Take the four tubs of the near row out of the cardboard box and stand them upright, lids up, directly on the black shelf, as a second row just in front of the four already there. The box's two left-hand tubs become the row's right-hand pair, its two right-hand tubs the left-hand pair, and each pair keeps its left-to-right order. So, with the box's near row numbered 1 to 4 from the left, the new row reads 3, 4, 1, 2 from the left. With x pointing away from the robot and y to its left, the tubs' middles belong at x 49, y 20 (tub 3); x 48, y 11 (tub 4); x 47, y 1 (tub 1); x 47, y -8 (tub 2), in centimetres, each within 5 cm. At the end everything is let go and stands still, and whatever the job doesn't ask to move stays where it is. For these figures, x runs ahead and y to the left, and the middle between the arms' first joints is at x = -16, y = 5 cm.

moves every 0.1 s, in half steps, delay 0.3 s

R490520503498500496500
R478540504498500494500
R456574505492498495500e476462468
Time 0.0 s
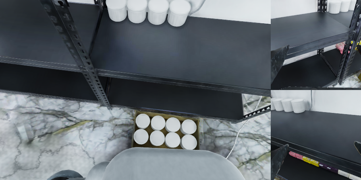C568 R626632294468526591594503533102e610648153 L374630306553526581584498445102e388647182

R442598508488496495500e477448466
R428622507482494495500
R424624507484496497500
R420620508484496497500
R418618508484494497500e506472494
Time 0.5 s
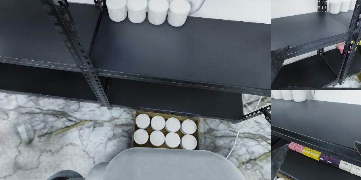C568 R617651296469534588594499534102e607643149 L374630306553526581584498445102e388647182

R414616506484492497500e516470501
R412620504484492497500
R410614504484494497500
R406612503484494497500
R402608503484492495500
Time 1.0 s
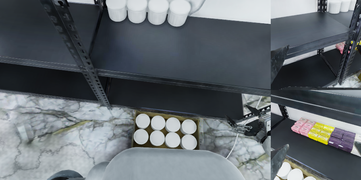C568 R600681299468548582593499537102e608640149 L374630306553526581584498445102e388647182

R402606501484492495500
R398602499484490497500
R394600498484490497500
R391596496484490495500e569540589
R387594492484490495500e561552602
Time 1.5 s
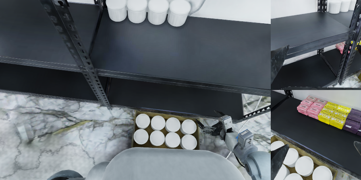C568 R578708300468561573591499541102e619643159 L374630306553526581584498445102e388647182

R383590488481488493500
R383586488483488493500
R379578493485484493500e484608591
R379578489481482493500e521574651
R381572484481476489500
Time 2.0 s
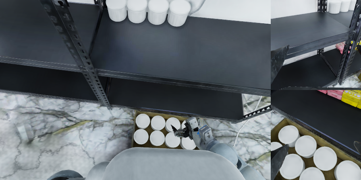C568 R553732298468573560588499548102e630657183 L374630306553526581584498445102e388647182

R386572480483468483500
R392560472483458481500e511494770
R399552467482452477500e486468786
R418548470486450475500e461454769
R432552471488448473500e437446747
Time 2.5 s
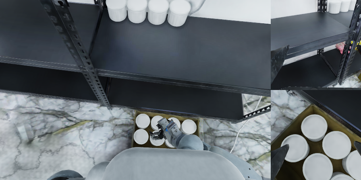C568 R525748293464584541578503563102e631670223 L374630306553526581584498445102e388647182

R457568483492456476500e432464677
R476574498499470484500
R494570496499488490500
R496556496500494496500
R500532498e484492525
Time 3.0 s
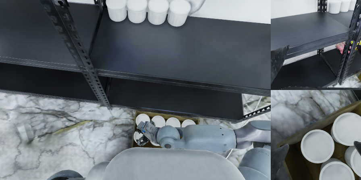C568 R509761286466592520552500585102e622665266 L374630306553526581584498445102e388647182

R502514496e490488523
hold
hold
hold
hold
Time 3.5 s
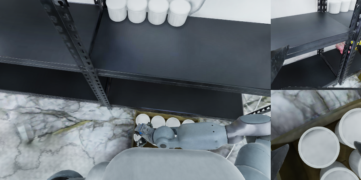C568 R508768285467592519550500586102e617666271 L374630306553526581584498445102e388647182

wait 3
R506514494
R509530485
R509546483
R505556488e476498526
R504558496e470498532
R508558501
R508548501
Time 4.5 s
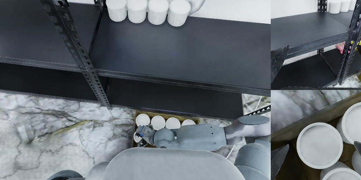C568 R508776283466592519551500586102e616667271 L374630306553526581584498445102e388647182

R502536496
R502518496e487498513
R500506496e491494513
hold
hold
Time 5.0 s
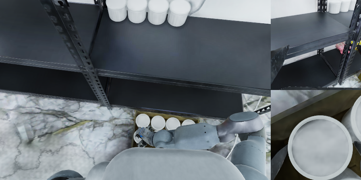C568 R509786283467592519550500586102e611668275 L374630306553526581584498445102e388647182

hold
hold
R500500500500500500475
R500500500500500500475
R502482500500500500481
R504464500500498500491e507470520
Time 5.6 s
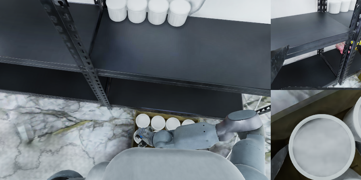C568 R509786284467592519550500586097e611666276 L374630306553526581584498445102e388647182

R504420500500490500491e520442529
R502388502500482500491
R499362508500478504490
R495352510502474506490
R498350528505480510490
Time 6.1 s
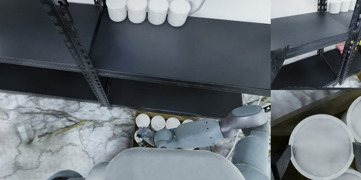C568 R511773283468593517545499589087e614657279 L374630306553526581584498445102e388647182

R499350538505488514490e548386497
R507352546507494514490e551388482
R509352541507494514490
R511354535505496512490
R509352537507498512490
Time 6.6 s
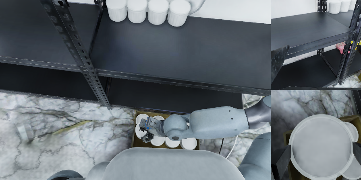C568 R512738289458590513531501595087e626634279 L374630306553526581584498445102e388647182

R506350534507498512490
R508350531507498512490
R508348529507498510490
R512350527507498508490e514382439
R512350523507500508490
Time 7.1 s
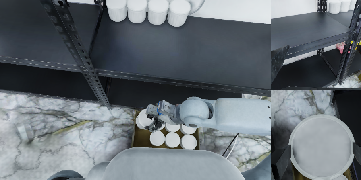C568 R515703296450585513529502596087e636611267 L374630306553526581584498445102e388647182

R512350523506502506490
R511352519506502504490e486382419
R512352523508502503490
R512352533506504504490
R513354541504504502490e457396425
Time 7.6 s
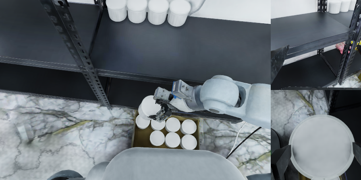C568 R517667299445582514528503596087e637585251 L374630306553526581584498445102e388647182

R515376567506504500490e449410456
R516396587506504498490
R516434609502504496490
R513458625
R514486639498502496490
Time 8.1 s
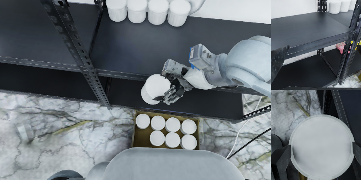C568 R520636310445582516529501596087e627563241 L374630306553526581584498445102e388647182

R514496647498502494490e422472590
R513504651497502492490e415480596
R517506651497504492490
R514512645497504492490
R512514642497502492490
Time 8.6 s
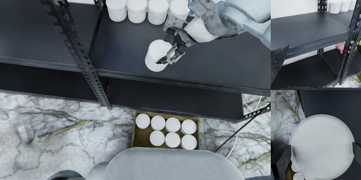C568 R523631343450585516529500596087e612557258 L374630306553526581584498445102e388647182

R508522618498502494490
R509528600500502496490
R507528568
R503526548500502498490
R502512524e477508518
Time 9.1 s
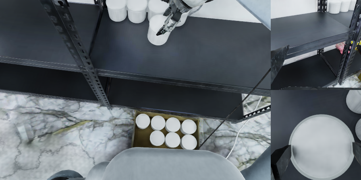C568 R525636373455588514530500595087e594560278 L374630306553526581584498445102e388647182

R501504508e486500507
hold
hold
hold
hold
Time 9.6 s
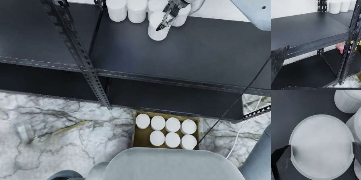C568 R526640379457589514531500595087e589563284 L374630306553526581584498445102e388647182

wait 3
R498512496
R497524490
R495528490
R495524492
R496518496
R498514496
R498508498
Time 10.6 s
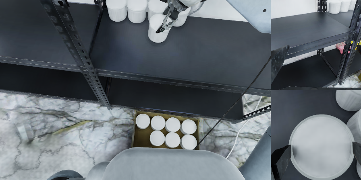C568 R526643378457589515531499595087e590564284 L374630306553526581584498445102e388647182

R498506498e492496501
R498504498e490496501
R500504500
R498504500
R498502498
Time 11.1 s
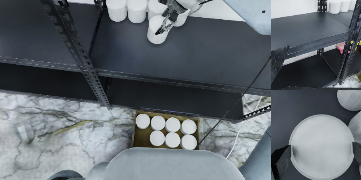C568 R526645378456589514531500595087e590564284 L374630306553526581584498445102e388647182

hold
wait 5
R500498500500500500516
R500498500500500500516
R500478500500500500513
R500458500
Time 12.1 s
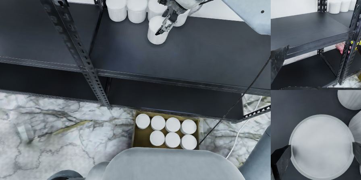C568 R525645378456589514531500595089e589563284 L374630306553526581584498445102e388647182

R500448500502500502500
R502450496502500504500
R499462456502500506500
R499468424503502508500
R493482380501500508500
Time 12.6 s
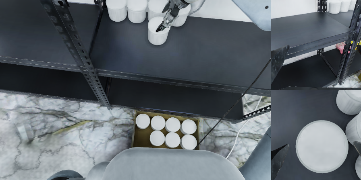C568 R525637377455588514530500595101e591560279 L374630306553526581584498445102e388647182

R488492357500498506500
R485496343500496506500
R483496343501496508500
R485498345501496508500
R485498345500498506500e558498390
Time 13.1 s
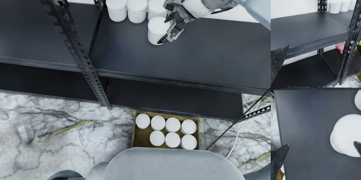C568 R524631351450585518532499595101e605554261 L374630306553526581584498445102e388647182

R486512353500498506500e549506398
R490528364502498504500
R498566386
R499592404498496500500
R505624431496494500500
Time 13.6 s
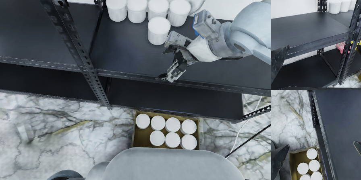C568 R520632316444581519532499595101e620554238 L374630306553526581584498445102e388647182

R509640453e512518529
R512652465494498496500e502516556
R514654471493498492500
R514650473494500494500
R516650471492500495500e511560593
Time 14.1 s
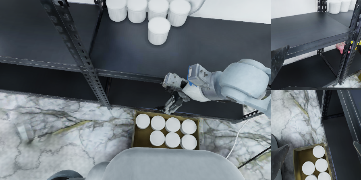C568 R522661303444581519529498596101e627562238 L374630306553526581584498445102e388647182

R516652467492502495500e515576595
R514648467492504497500
R515646459492506495500
R521648458493508492500e500600584
R523648456493510492500e507618574
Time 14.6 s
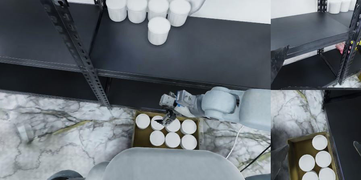C568 R525697299448584518530498595101e628575260 L374630306553526581584498445102e388647182

R521646454492512495500
R519644453491512493500
R521644452491512491500
R519642451493516492500e498644526
R519640455493522492500e506654504
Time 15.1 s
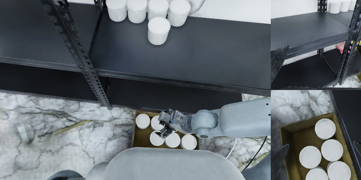C568 R531732291456587520539498592101e626600277 L374630306553526581584498445102e388647182

R515624461494528496500
R508608475496530498500
R503582484496524498500
R501562490498520498500e497574484
R500532498500512500500e505542484
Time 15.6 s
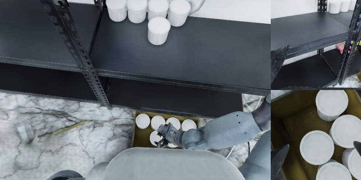C568 R535763283465590525557499582101e624629283 L374630306553526581584498445102e388647182

R502512496
hold
hold
hold
R500522500
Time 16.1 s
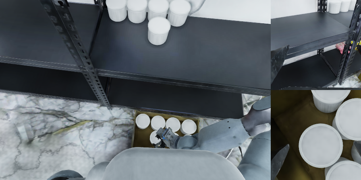C568 R535770282467590527564500577101e621641282 L374630306553526581584498445102e388647182

R500544498
R500560496
R500564498
R502552500e491540489
R502538498e499532486
R502520498
R500508498
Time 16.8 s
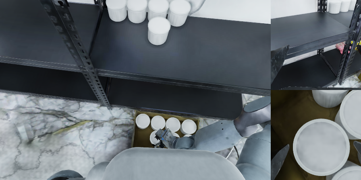C568 R534783282467590527564500577101e619648282 L374630306553526581584498445102e388647182

hold
hold
hold
hold
hold
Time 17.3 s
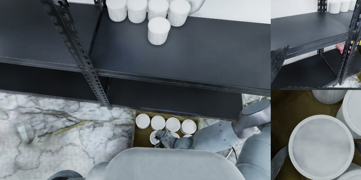C568 R535785282467590527564500577101e619651281 L374630306553526581584498445102e388647182

R500500500500500500476
R500500500500500500476
R500482500500498500482
R502464500500498500492
R500420502500490500491
R500390500500484500491
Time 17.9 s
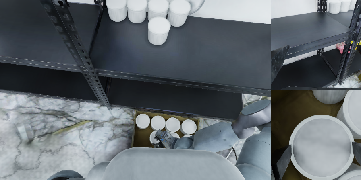C568 R535784281467591527564500577087e620648280 L374630306553526581584498445102e388647182

R495364508502476504490e566404463
R495354510502472504490e572398445
R492350533504476506490
R483348547507478510490
R490354551507484512490e551414424
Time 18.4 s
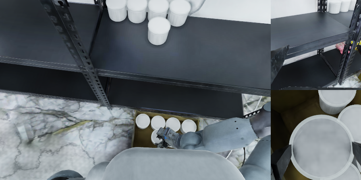C568 R536759281464591520550500587087e630631275 L374630306553526581584498445102e388647182

R493356549507486510490e550432410
R491352549507490510490
R487348547509490511490
R489348541509492509490
R491350539509492507490
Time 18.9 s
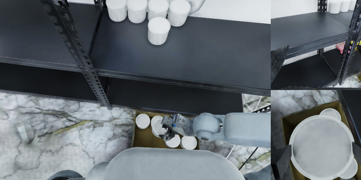C568 R534724290454588516535502594087e642611258 L374630306553526581584498445102e388647182

R488348535507494510490
R490348535507496508490
R492348531508498505490
R494348528508500505490
R500352524506500504490
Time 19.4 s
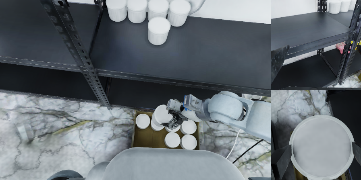C568 R532689297447584514529503596087e645599242 L374630306553526581584498445102e388647182

R502354522506502504490
R506354534506504502490
R511356541506504502490e456402451
R523376567506504502490
R528398582506504500490
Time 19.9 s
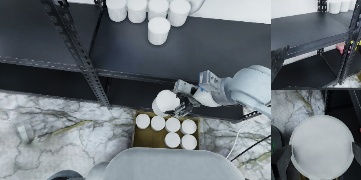C568 R530653300444581515528502596087e641581233 L374630306553526581584498445102e388647182

R538434606
R543456621502502498490e452448552
R554484635498504496490e447454570
R556498640498504494490
R556506642498504496490
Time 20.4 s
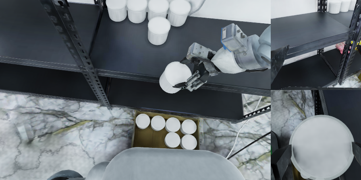C568 R537631320444581517529500596087e630565235 L374630306553526581584498445102e388647182

R552506643500504496490
R546510641500504496490
R538514636500502494490
R524522615
R515526595500502496490
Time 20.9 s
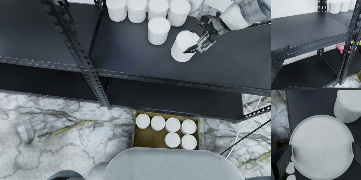C568 R549633353449584516530500595087e617560256 L374630306553526581584498445102e388647182

R507526566
R501522548500502498490
R500510524
R497502510
R498496502
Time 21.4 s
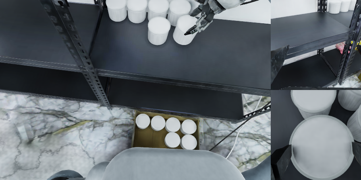C568 R553639374452586515531500595087e607564274 L374630306553526581584498445102e388647182

R498496502
R498496502
R498496500
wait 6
R494512502
R488522501
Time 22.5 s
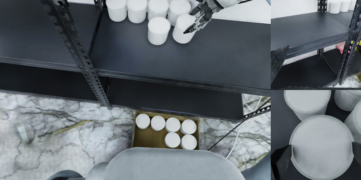C568 R552639375452586515531500595087e606565276 L374630306553526581584498445102e388647182

R492528499
R498526496
R502518500
R502512498
R500508500
R502506500
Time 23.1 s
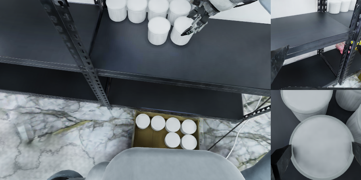C568 R551644375452586516531500595087e606566277 L374630306553526581584498445102e388647182

R502504500
hold
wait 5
R500500500500500500516
R500498500500500500516
R500478500500500500513
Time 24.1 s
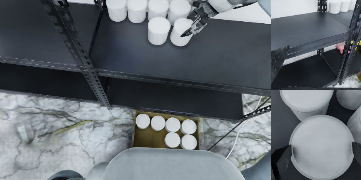C568 R551645375452586515531500595087e606566277 L374630306553526581584498445102e388647182

R500456500500500500505
R498446498502500502500
R496448494504500504500
R491460459502500506500
R487470425
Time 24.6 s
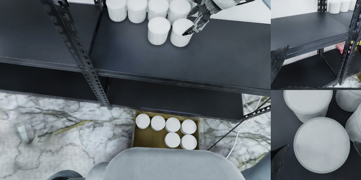C568 R551638375451586516531500595101e607565274 L374630306553526581584498445102e388647182

R476482385500498504500
R468490364
R463496350500496504500
R457496351e565510395
R451498351500496504500e559518402
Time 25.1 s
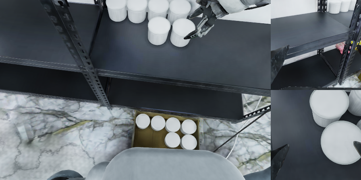C568 R548631356448584518532500595101e616561259 L374630306553526581584498445102e388647182

R443496354502496506500
R450510361
R459524369500496502500
R474554388
R489578405e533540450
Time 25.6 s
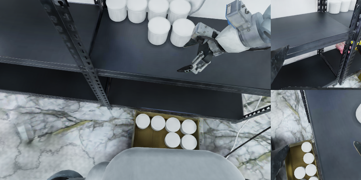C568 R537630322444581519532500595101e630565236 L374630306553526581584498445102e388647182

R507610427e532546468
R520630446498496498500
R529640462496496496500
R534642472494496496500
R538640475494498496500
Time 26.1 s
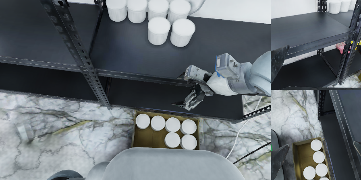C568 R536651303444581519530498595101e639576225 L374630306553526581584498445102e388647182

R542640473494498496500
R544636467494498494500e509524511
R548636465493500492500e505518514
R555634462493502490500
R557632460491502491500
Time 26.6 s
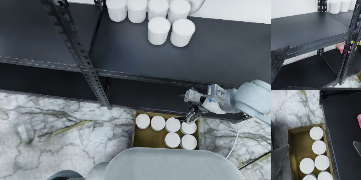C568 R547685299447583517527498596101e645589227 L374630306553526581584498445102e388647182

R563628457491502489500
R565626455493502488500
R565626451493504488500
R565626449491504487500
R564624447491502487500
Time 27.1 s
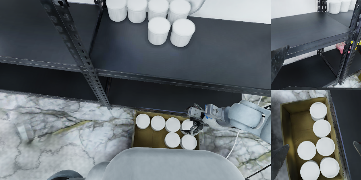C568 R562717291456589515527498596101e647596231 L374630306553526581584498445102e388647182

R565622449493502486500
R560622448493508486500e505556518
R556622448493510486500e500554534
R541610459493516490500
R526600470496520494500
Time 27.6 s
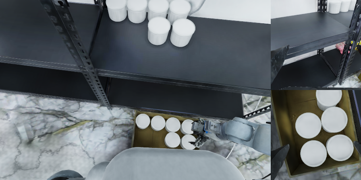C568 R578747280467594512531499595101e648607236 L374630306553526581584498445102e388647182

R513578481498518498500
R507560483496516498500
R502532494498508498500
R498510498e500512498
Re503506490
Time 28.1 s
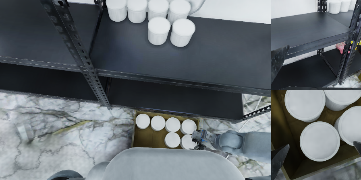C568 R584769274474596514546500589101e647617246 L374630306553526581584498445102e388647182

hold
hold
hold
hold
R500522498500496500500
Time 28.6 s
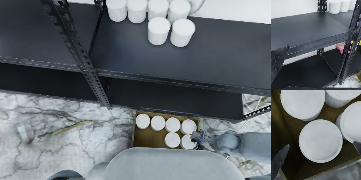C568 R584770274474596514546499589101e646621250 L374630306553526581584498445102e388647182

R500544498500492500500
R502560498500494500500
R504566500
R504554498
R504538500e492534507
R502518502e500518496
R502506502
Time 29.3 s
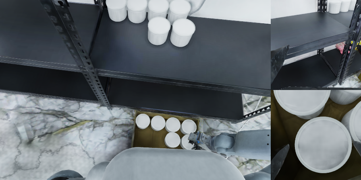C568 R584783274473595513543500590101e642627257 L374630306553526581584498445102e388647182

hold
hold
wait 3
R500500500500500500476
R500500500500500500476
R498482500500498500482
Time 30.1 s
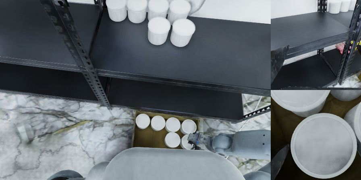C568 R584785274473596513543500590101e642630258 L374630306553526581584498445102e388647182

R496462500500496500491
R490424503500480500491
R488398503500466502491
R485392511502460502490e530440416
R485398513502458502490e526458410
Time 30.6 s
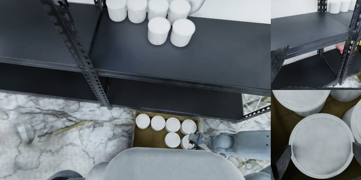C568 R584778273474596510537500593087e644625252 L374630306553526581584498445102e388647182

R456390529505470508490
R433382547505478512490
R411386552505492514490
R404394561505504514490
R402392553503508516490e502502494
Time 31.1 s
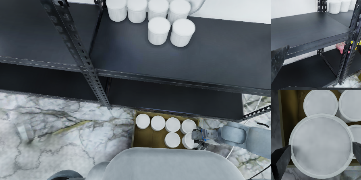C568 R577752276468595501507502600087e649615238 L374630306553526581584498445102e388647182

R405388549505508514490e501506492
R409384547505510516490
R413380540505508516490
R421378540507508512490
R420374538507508512490
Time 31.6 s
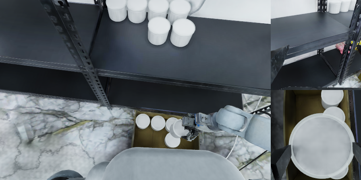C568 R555725288457590506516501599087e649613236 L374630306553526581584498445102e388647182

R424372535507506512490
R428370533507506510490e494480525
R432368529507506508490e484438531
R432366525507504508490
R444368524508502503490
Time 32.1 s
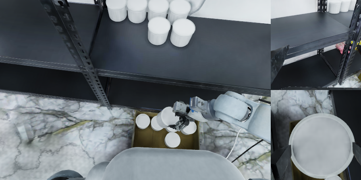C568 R537695296449585512525502597087e647605239 L374630306553526581584498445102e388647182

R447368522508502503490
R449366522508502501490
R452366523506502500490e441372486
R453368537506502500490e429372487
R452370552506504500490
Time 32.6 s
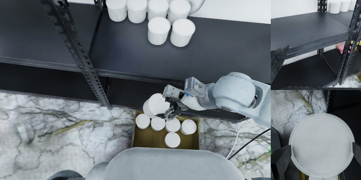C568 R520662299443581514528503596087e639584244 L374630306553526581584498445102e388647182

R453392576506504498490
R452410592504502496490e408414527
R460444615502502494490e402432553
R470468636501502492490
R476492646497504492490
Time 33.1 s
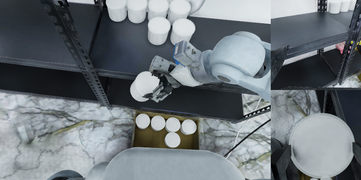C568 R508635312445582516529501596087e621560248 L374630306553526581584498445102e388647182

R474498648497502490490
R477502650497502490490
R479504654497504490490
R487510649499504490490
R490512643499502490490
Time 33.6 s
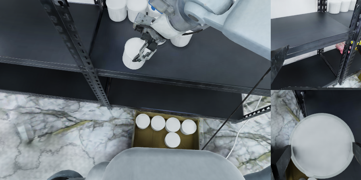C568 R500632345452587514529500596087e596554268 L374630306553526581584498445102e388647182

R497518623499502492490e401544571
R503522604499504492490
R509524574500504494490
R508522554
R506512528
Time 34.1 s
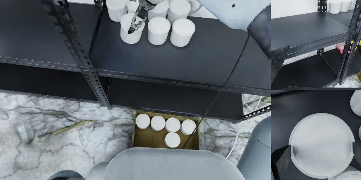C568 R498636375460591512530501596087e574561286 L374630306553526581584498445102e388647182

R503504510
hold
hold
hold
R504510496
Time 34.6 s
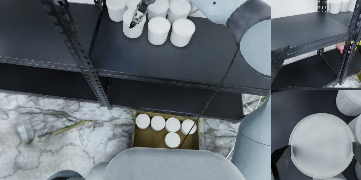C568 R499639382460591513531500595087e569566291 L374630306553526581584498445102e388647182

R510522493
R508524493
R502520496
R498514496
R500510498
R500504500
hold
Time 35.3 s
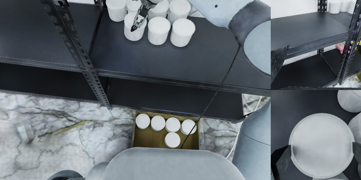C568 R501644381461591513531500595087e570567291 L374630306553526581584498445102e388647182

hold
hold
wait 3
R500498500500500498515
R500496500500500498515
R500478500500500500513
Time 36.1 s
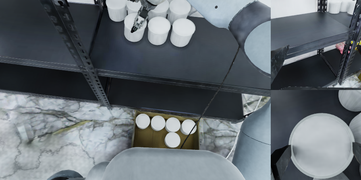C568 R501645381461591513531500595087e571567291 L374630306553526581584498445102e388647182

R502460500500500500505
R502448500502500502500
R502450496504500504500
R503462460502500506500
R503472426502500506500
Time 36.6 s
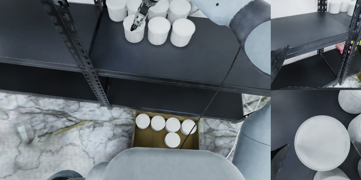C568 R500638380460591513530500595101e572564289 L374630306553526581584498445102e388647182

R502484382502498506500
R502492356501498508500
R507496341501496508500
R511500343500496506500
R513502343500496506500
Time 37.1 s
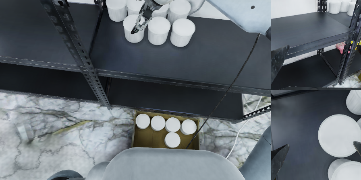C568 R501631362453587517532499595101e587556276 L374630306553526581584498445102e388647182

R517502346503498508500
R524510352503498508500
R528518354502496506500e575508396
R531548373e560514414
R537574395500498502500
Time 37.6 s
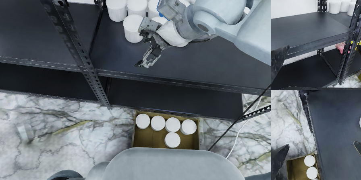C568 R505630326446582518532500595101e610553254 L374630306553526581584498445102e388647182

R540608421
R542628439498496498500e537534489
R541642457496496496500e521528517
R542646471494498494500
R542646475492500497500
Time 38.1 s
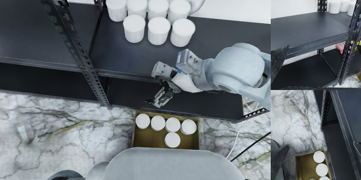C568 R513648304443580519529498596101e625560241 L374630306553526581584498445102e388647182

R542644475494500496500
R546642471494504496500
R550642466492506495500e531576546
R553640462492506495500e539588537
R553636462492508497500
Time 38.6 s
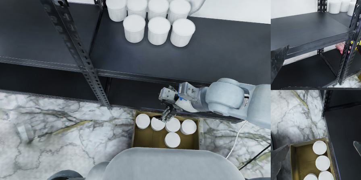C568 R524683301446582519529497596101e630571250 L374630306553526581584498445102e388647182

R557634458494512496500
R563634459494514494500
R565634453492514495500e530592506
R565634455494514494500e532598498
R565632451494518494500
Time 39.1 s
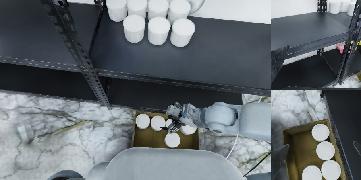C568 R537715294450584521536498593101e637589257 L374630306553526581584498445102e388647182

R565630449494518494500
R562630447492522495500
R561632450492526495500e510600497
R541618461494528496500e504602498
R528604474496530496500
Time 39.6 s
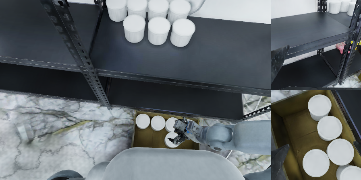C568 R552746285457587526551499586101e640610260 L374630306553526581584498445102e388647182

R511578483498524498500
R503562488498518500500
R501534492498510500500e496536498
R500512496e501516492
R500502498
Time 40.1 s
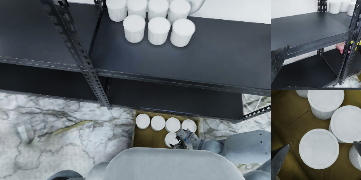C568 R558768280466588533569500572101e640628262 L374630306553526581584498445102e388647182

hold
R500502496
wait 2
R500524498
R502546498
R502562500
R502566500
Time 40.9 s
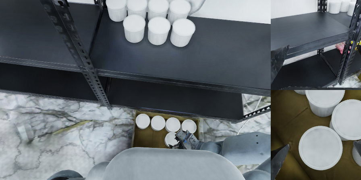C568 R558771279466588533570500571101e638634263 L374630306553526581584498445102e388647182

R502552500e486544501
R502538500e493532492
R502520502
R500506500
R496500502
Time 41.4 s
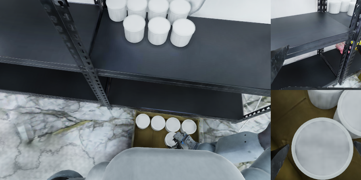C568 R559784279466588533570500571101e634642266 L374630306553526581584498445102e388647182

R496500500
hold
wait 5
R500500502500500500476
R500500502500500500476
R500500500500500500482
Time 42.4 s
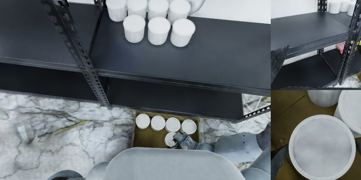C568 R558785279466588533570500571101e634644265 L374630306553526581584498445102e388647182

R500500500500500500491
R500500500500500500491
R500500500500500500491
R500482498
R500464498500498500490
R498424498502490500490
R496394498500484500490
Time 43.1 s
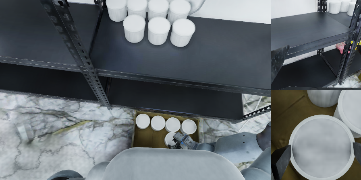C568 R558784279466588533570500571088e636641264 L374630306553526581584498445102e388647182

R486370505500478502490e558408412
R479358516502472504490e558414386
R458360535504476506490
R438366553507478508490
R423372552507478508490
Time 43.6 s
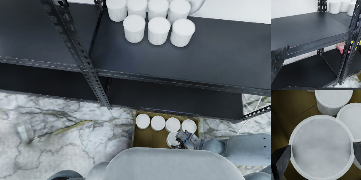C568 R558760278462589525556501583088e644626254 L374630306553526581584498445102e388647182

R424376554507482508490e503482488
R421376548507484508490e500488498
R423374546507486508490
R423372540506484506490
R422374538506486506490
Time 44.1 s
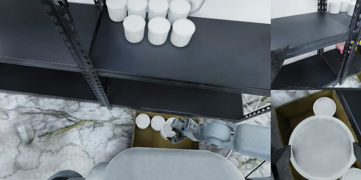C568 R542730288454587520542501591088e647616246 L374630306553526581584498445102e388647182

R426372535506488506490
R430372533506488506490
R434368533506490506490
R438368530506492504490
R444364530506496504490
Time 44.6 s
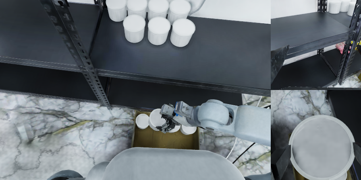C568 R524700296448584516532502595088e643606253 L374630306553526581584498445102e388647182

R450364528508498503490
R454364525508498503490
R455362521506500502490e450374475
R456362529506502502490e441372466
R457364539508504501490
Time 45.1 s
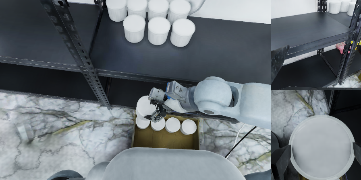C568 R510668299444582514528503596088e634586259 L374630306553526581584498445102e388647182

R450378558506504504490
R443388572506504504490
R439416597504506504490e415432518
R438438613504506504490e411450538
R443470628502506502490
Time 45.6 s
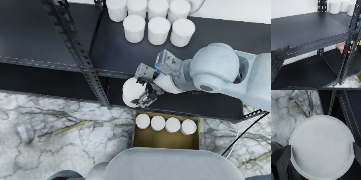C568 R497638308443580517530501595088e618562257 L374630306553526581584498445102e388647182

R443488634502506502490
R446500638500506502490
R448500638500506502490
R456502643502508502490
R462502645502508502490e408524565
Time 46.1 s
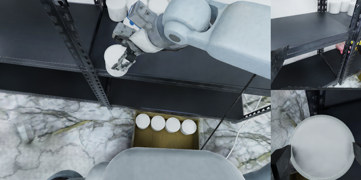C568 R481631337443580520533500595087e597555270 L374630306553526581584498445102e388647182

R472506640500508500490e410532561
R482510638500508498490
R494516617500506500490
R501520600500506500490
R505520572
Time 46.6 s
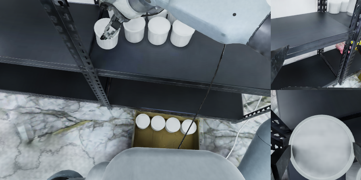C568 R472634369444580522536500593087e576562286 L374630306553526581584498445102e388647182

R506520552500502498490
R506510528
R505502514
R502496504
R502498502
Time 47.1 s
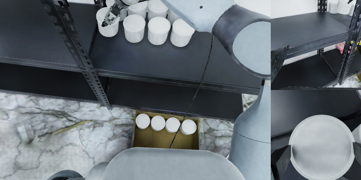C568 R472639384446581522538501592087e566570294 L374630306553526581584498445102e388647182

R502498502
R502498502
R502498502
R502498502
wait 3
R506512502
R512526501
R510530499
R502528496
R498518496
R498514498
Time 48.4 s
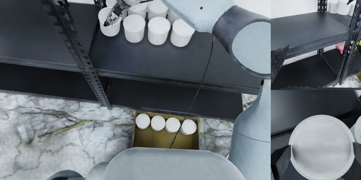C568 R474642385446581523539500592087e566571295 L374630306553526581584498445102e388647182

R500508498
R500504498
hold
hold
hold
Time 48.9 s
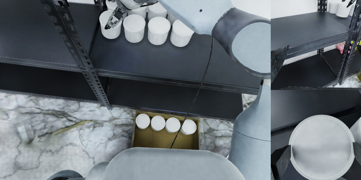C568 R474644385446581523538500592087e567572295 L374630306553526581584498445102e388647182

R498500500500500500515
R498498500500500500515
R498478500500500502512
R498460498500500502505
R502448496502500504500
R504448494
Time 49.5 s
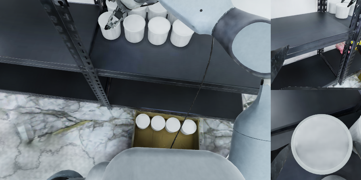C568 R474643385445581522538500592101e568571295 L374630306553526581584498445102e388647182

R519462463502500506500
R534472435504500506500
R557486400502498506500
R561494373500496506500
R579500372500496506500
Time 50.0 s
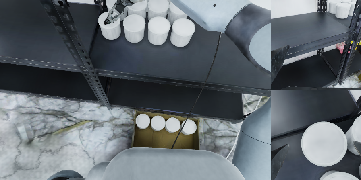C568 R479632380442577526540499592101e577566288 L374630306553526581584498445102e388647182

R588502379502494504500e609470402
R598506389500494504500e603480398
R607508394500494502500
R609508400500494502500
R607504400500494504500
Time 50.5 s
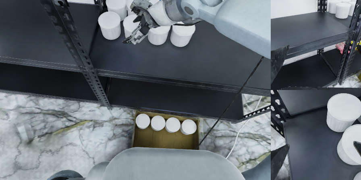C568 R499630353437573525537500593101e606560268 L374630306553526581584498445102e388647182

R605504404500494504500
R606504408500496504500
R593504421500496504500
R581502432e552554408
R562500447500496502500e531534428
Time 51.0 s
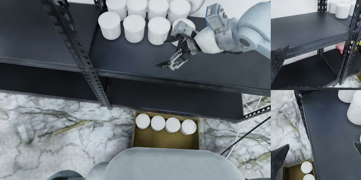C568 R527630330433571523533500594101e630568243 L374630306553526581584498445102e388647182

R547500461
R525502480
R508502493
hold
hold
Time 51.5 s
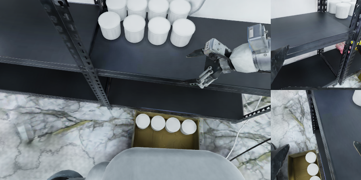C568 R541630318431569522531500595101e641578227 L374630306553526581584498445102e388647182

hold
hold
hold
hold
hold
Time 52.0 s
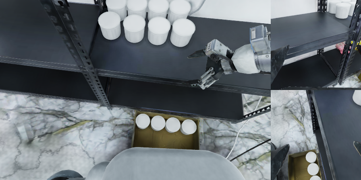C568 R541631318431569522531500595101e641579226 L374630306553526581584498445102e388647182

hold
hold
hold
hold
hold
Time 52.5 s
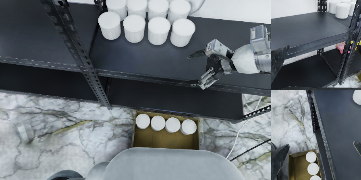C568 R541631318431569522531500595101e641579226 L374630306553526581584498445102e388647182

hold
hold
hold
hold
hold
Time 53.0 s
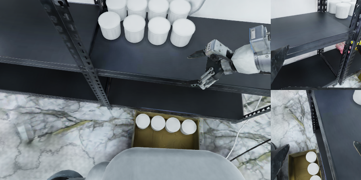C568 R541631318432570522530500595101e641579226 L374630306553526581584498445102e388647182

done
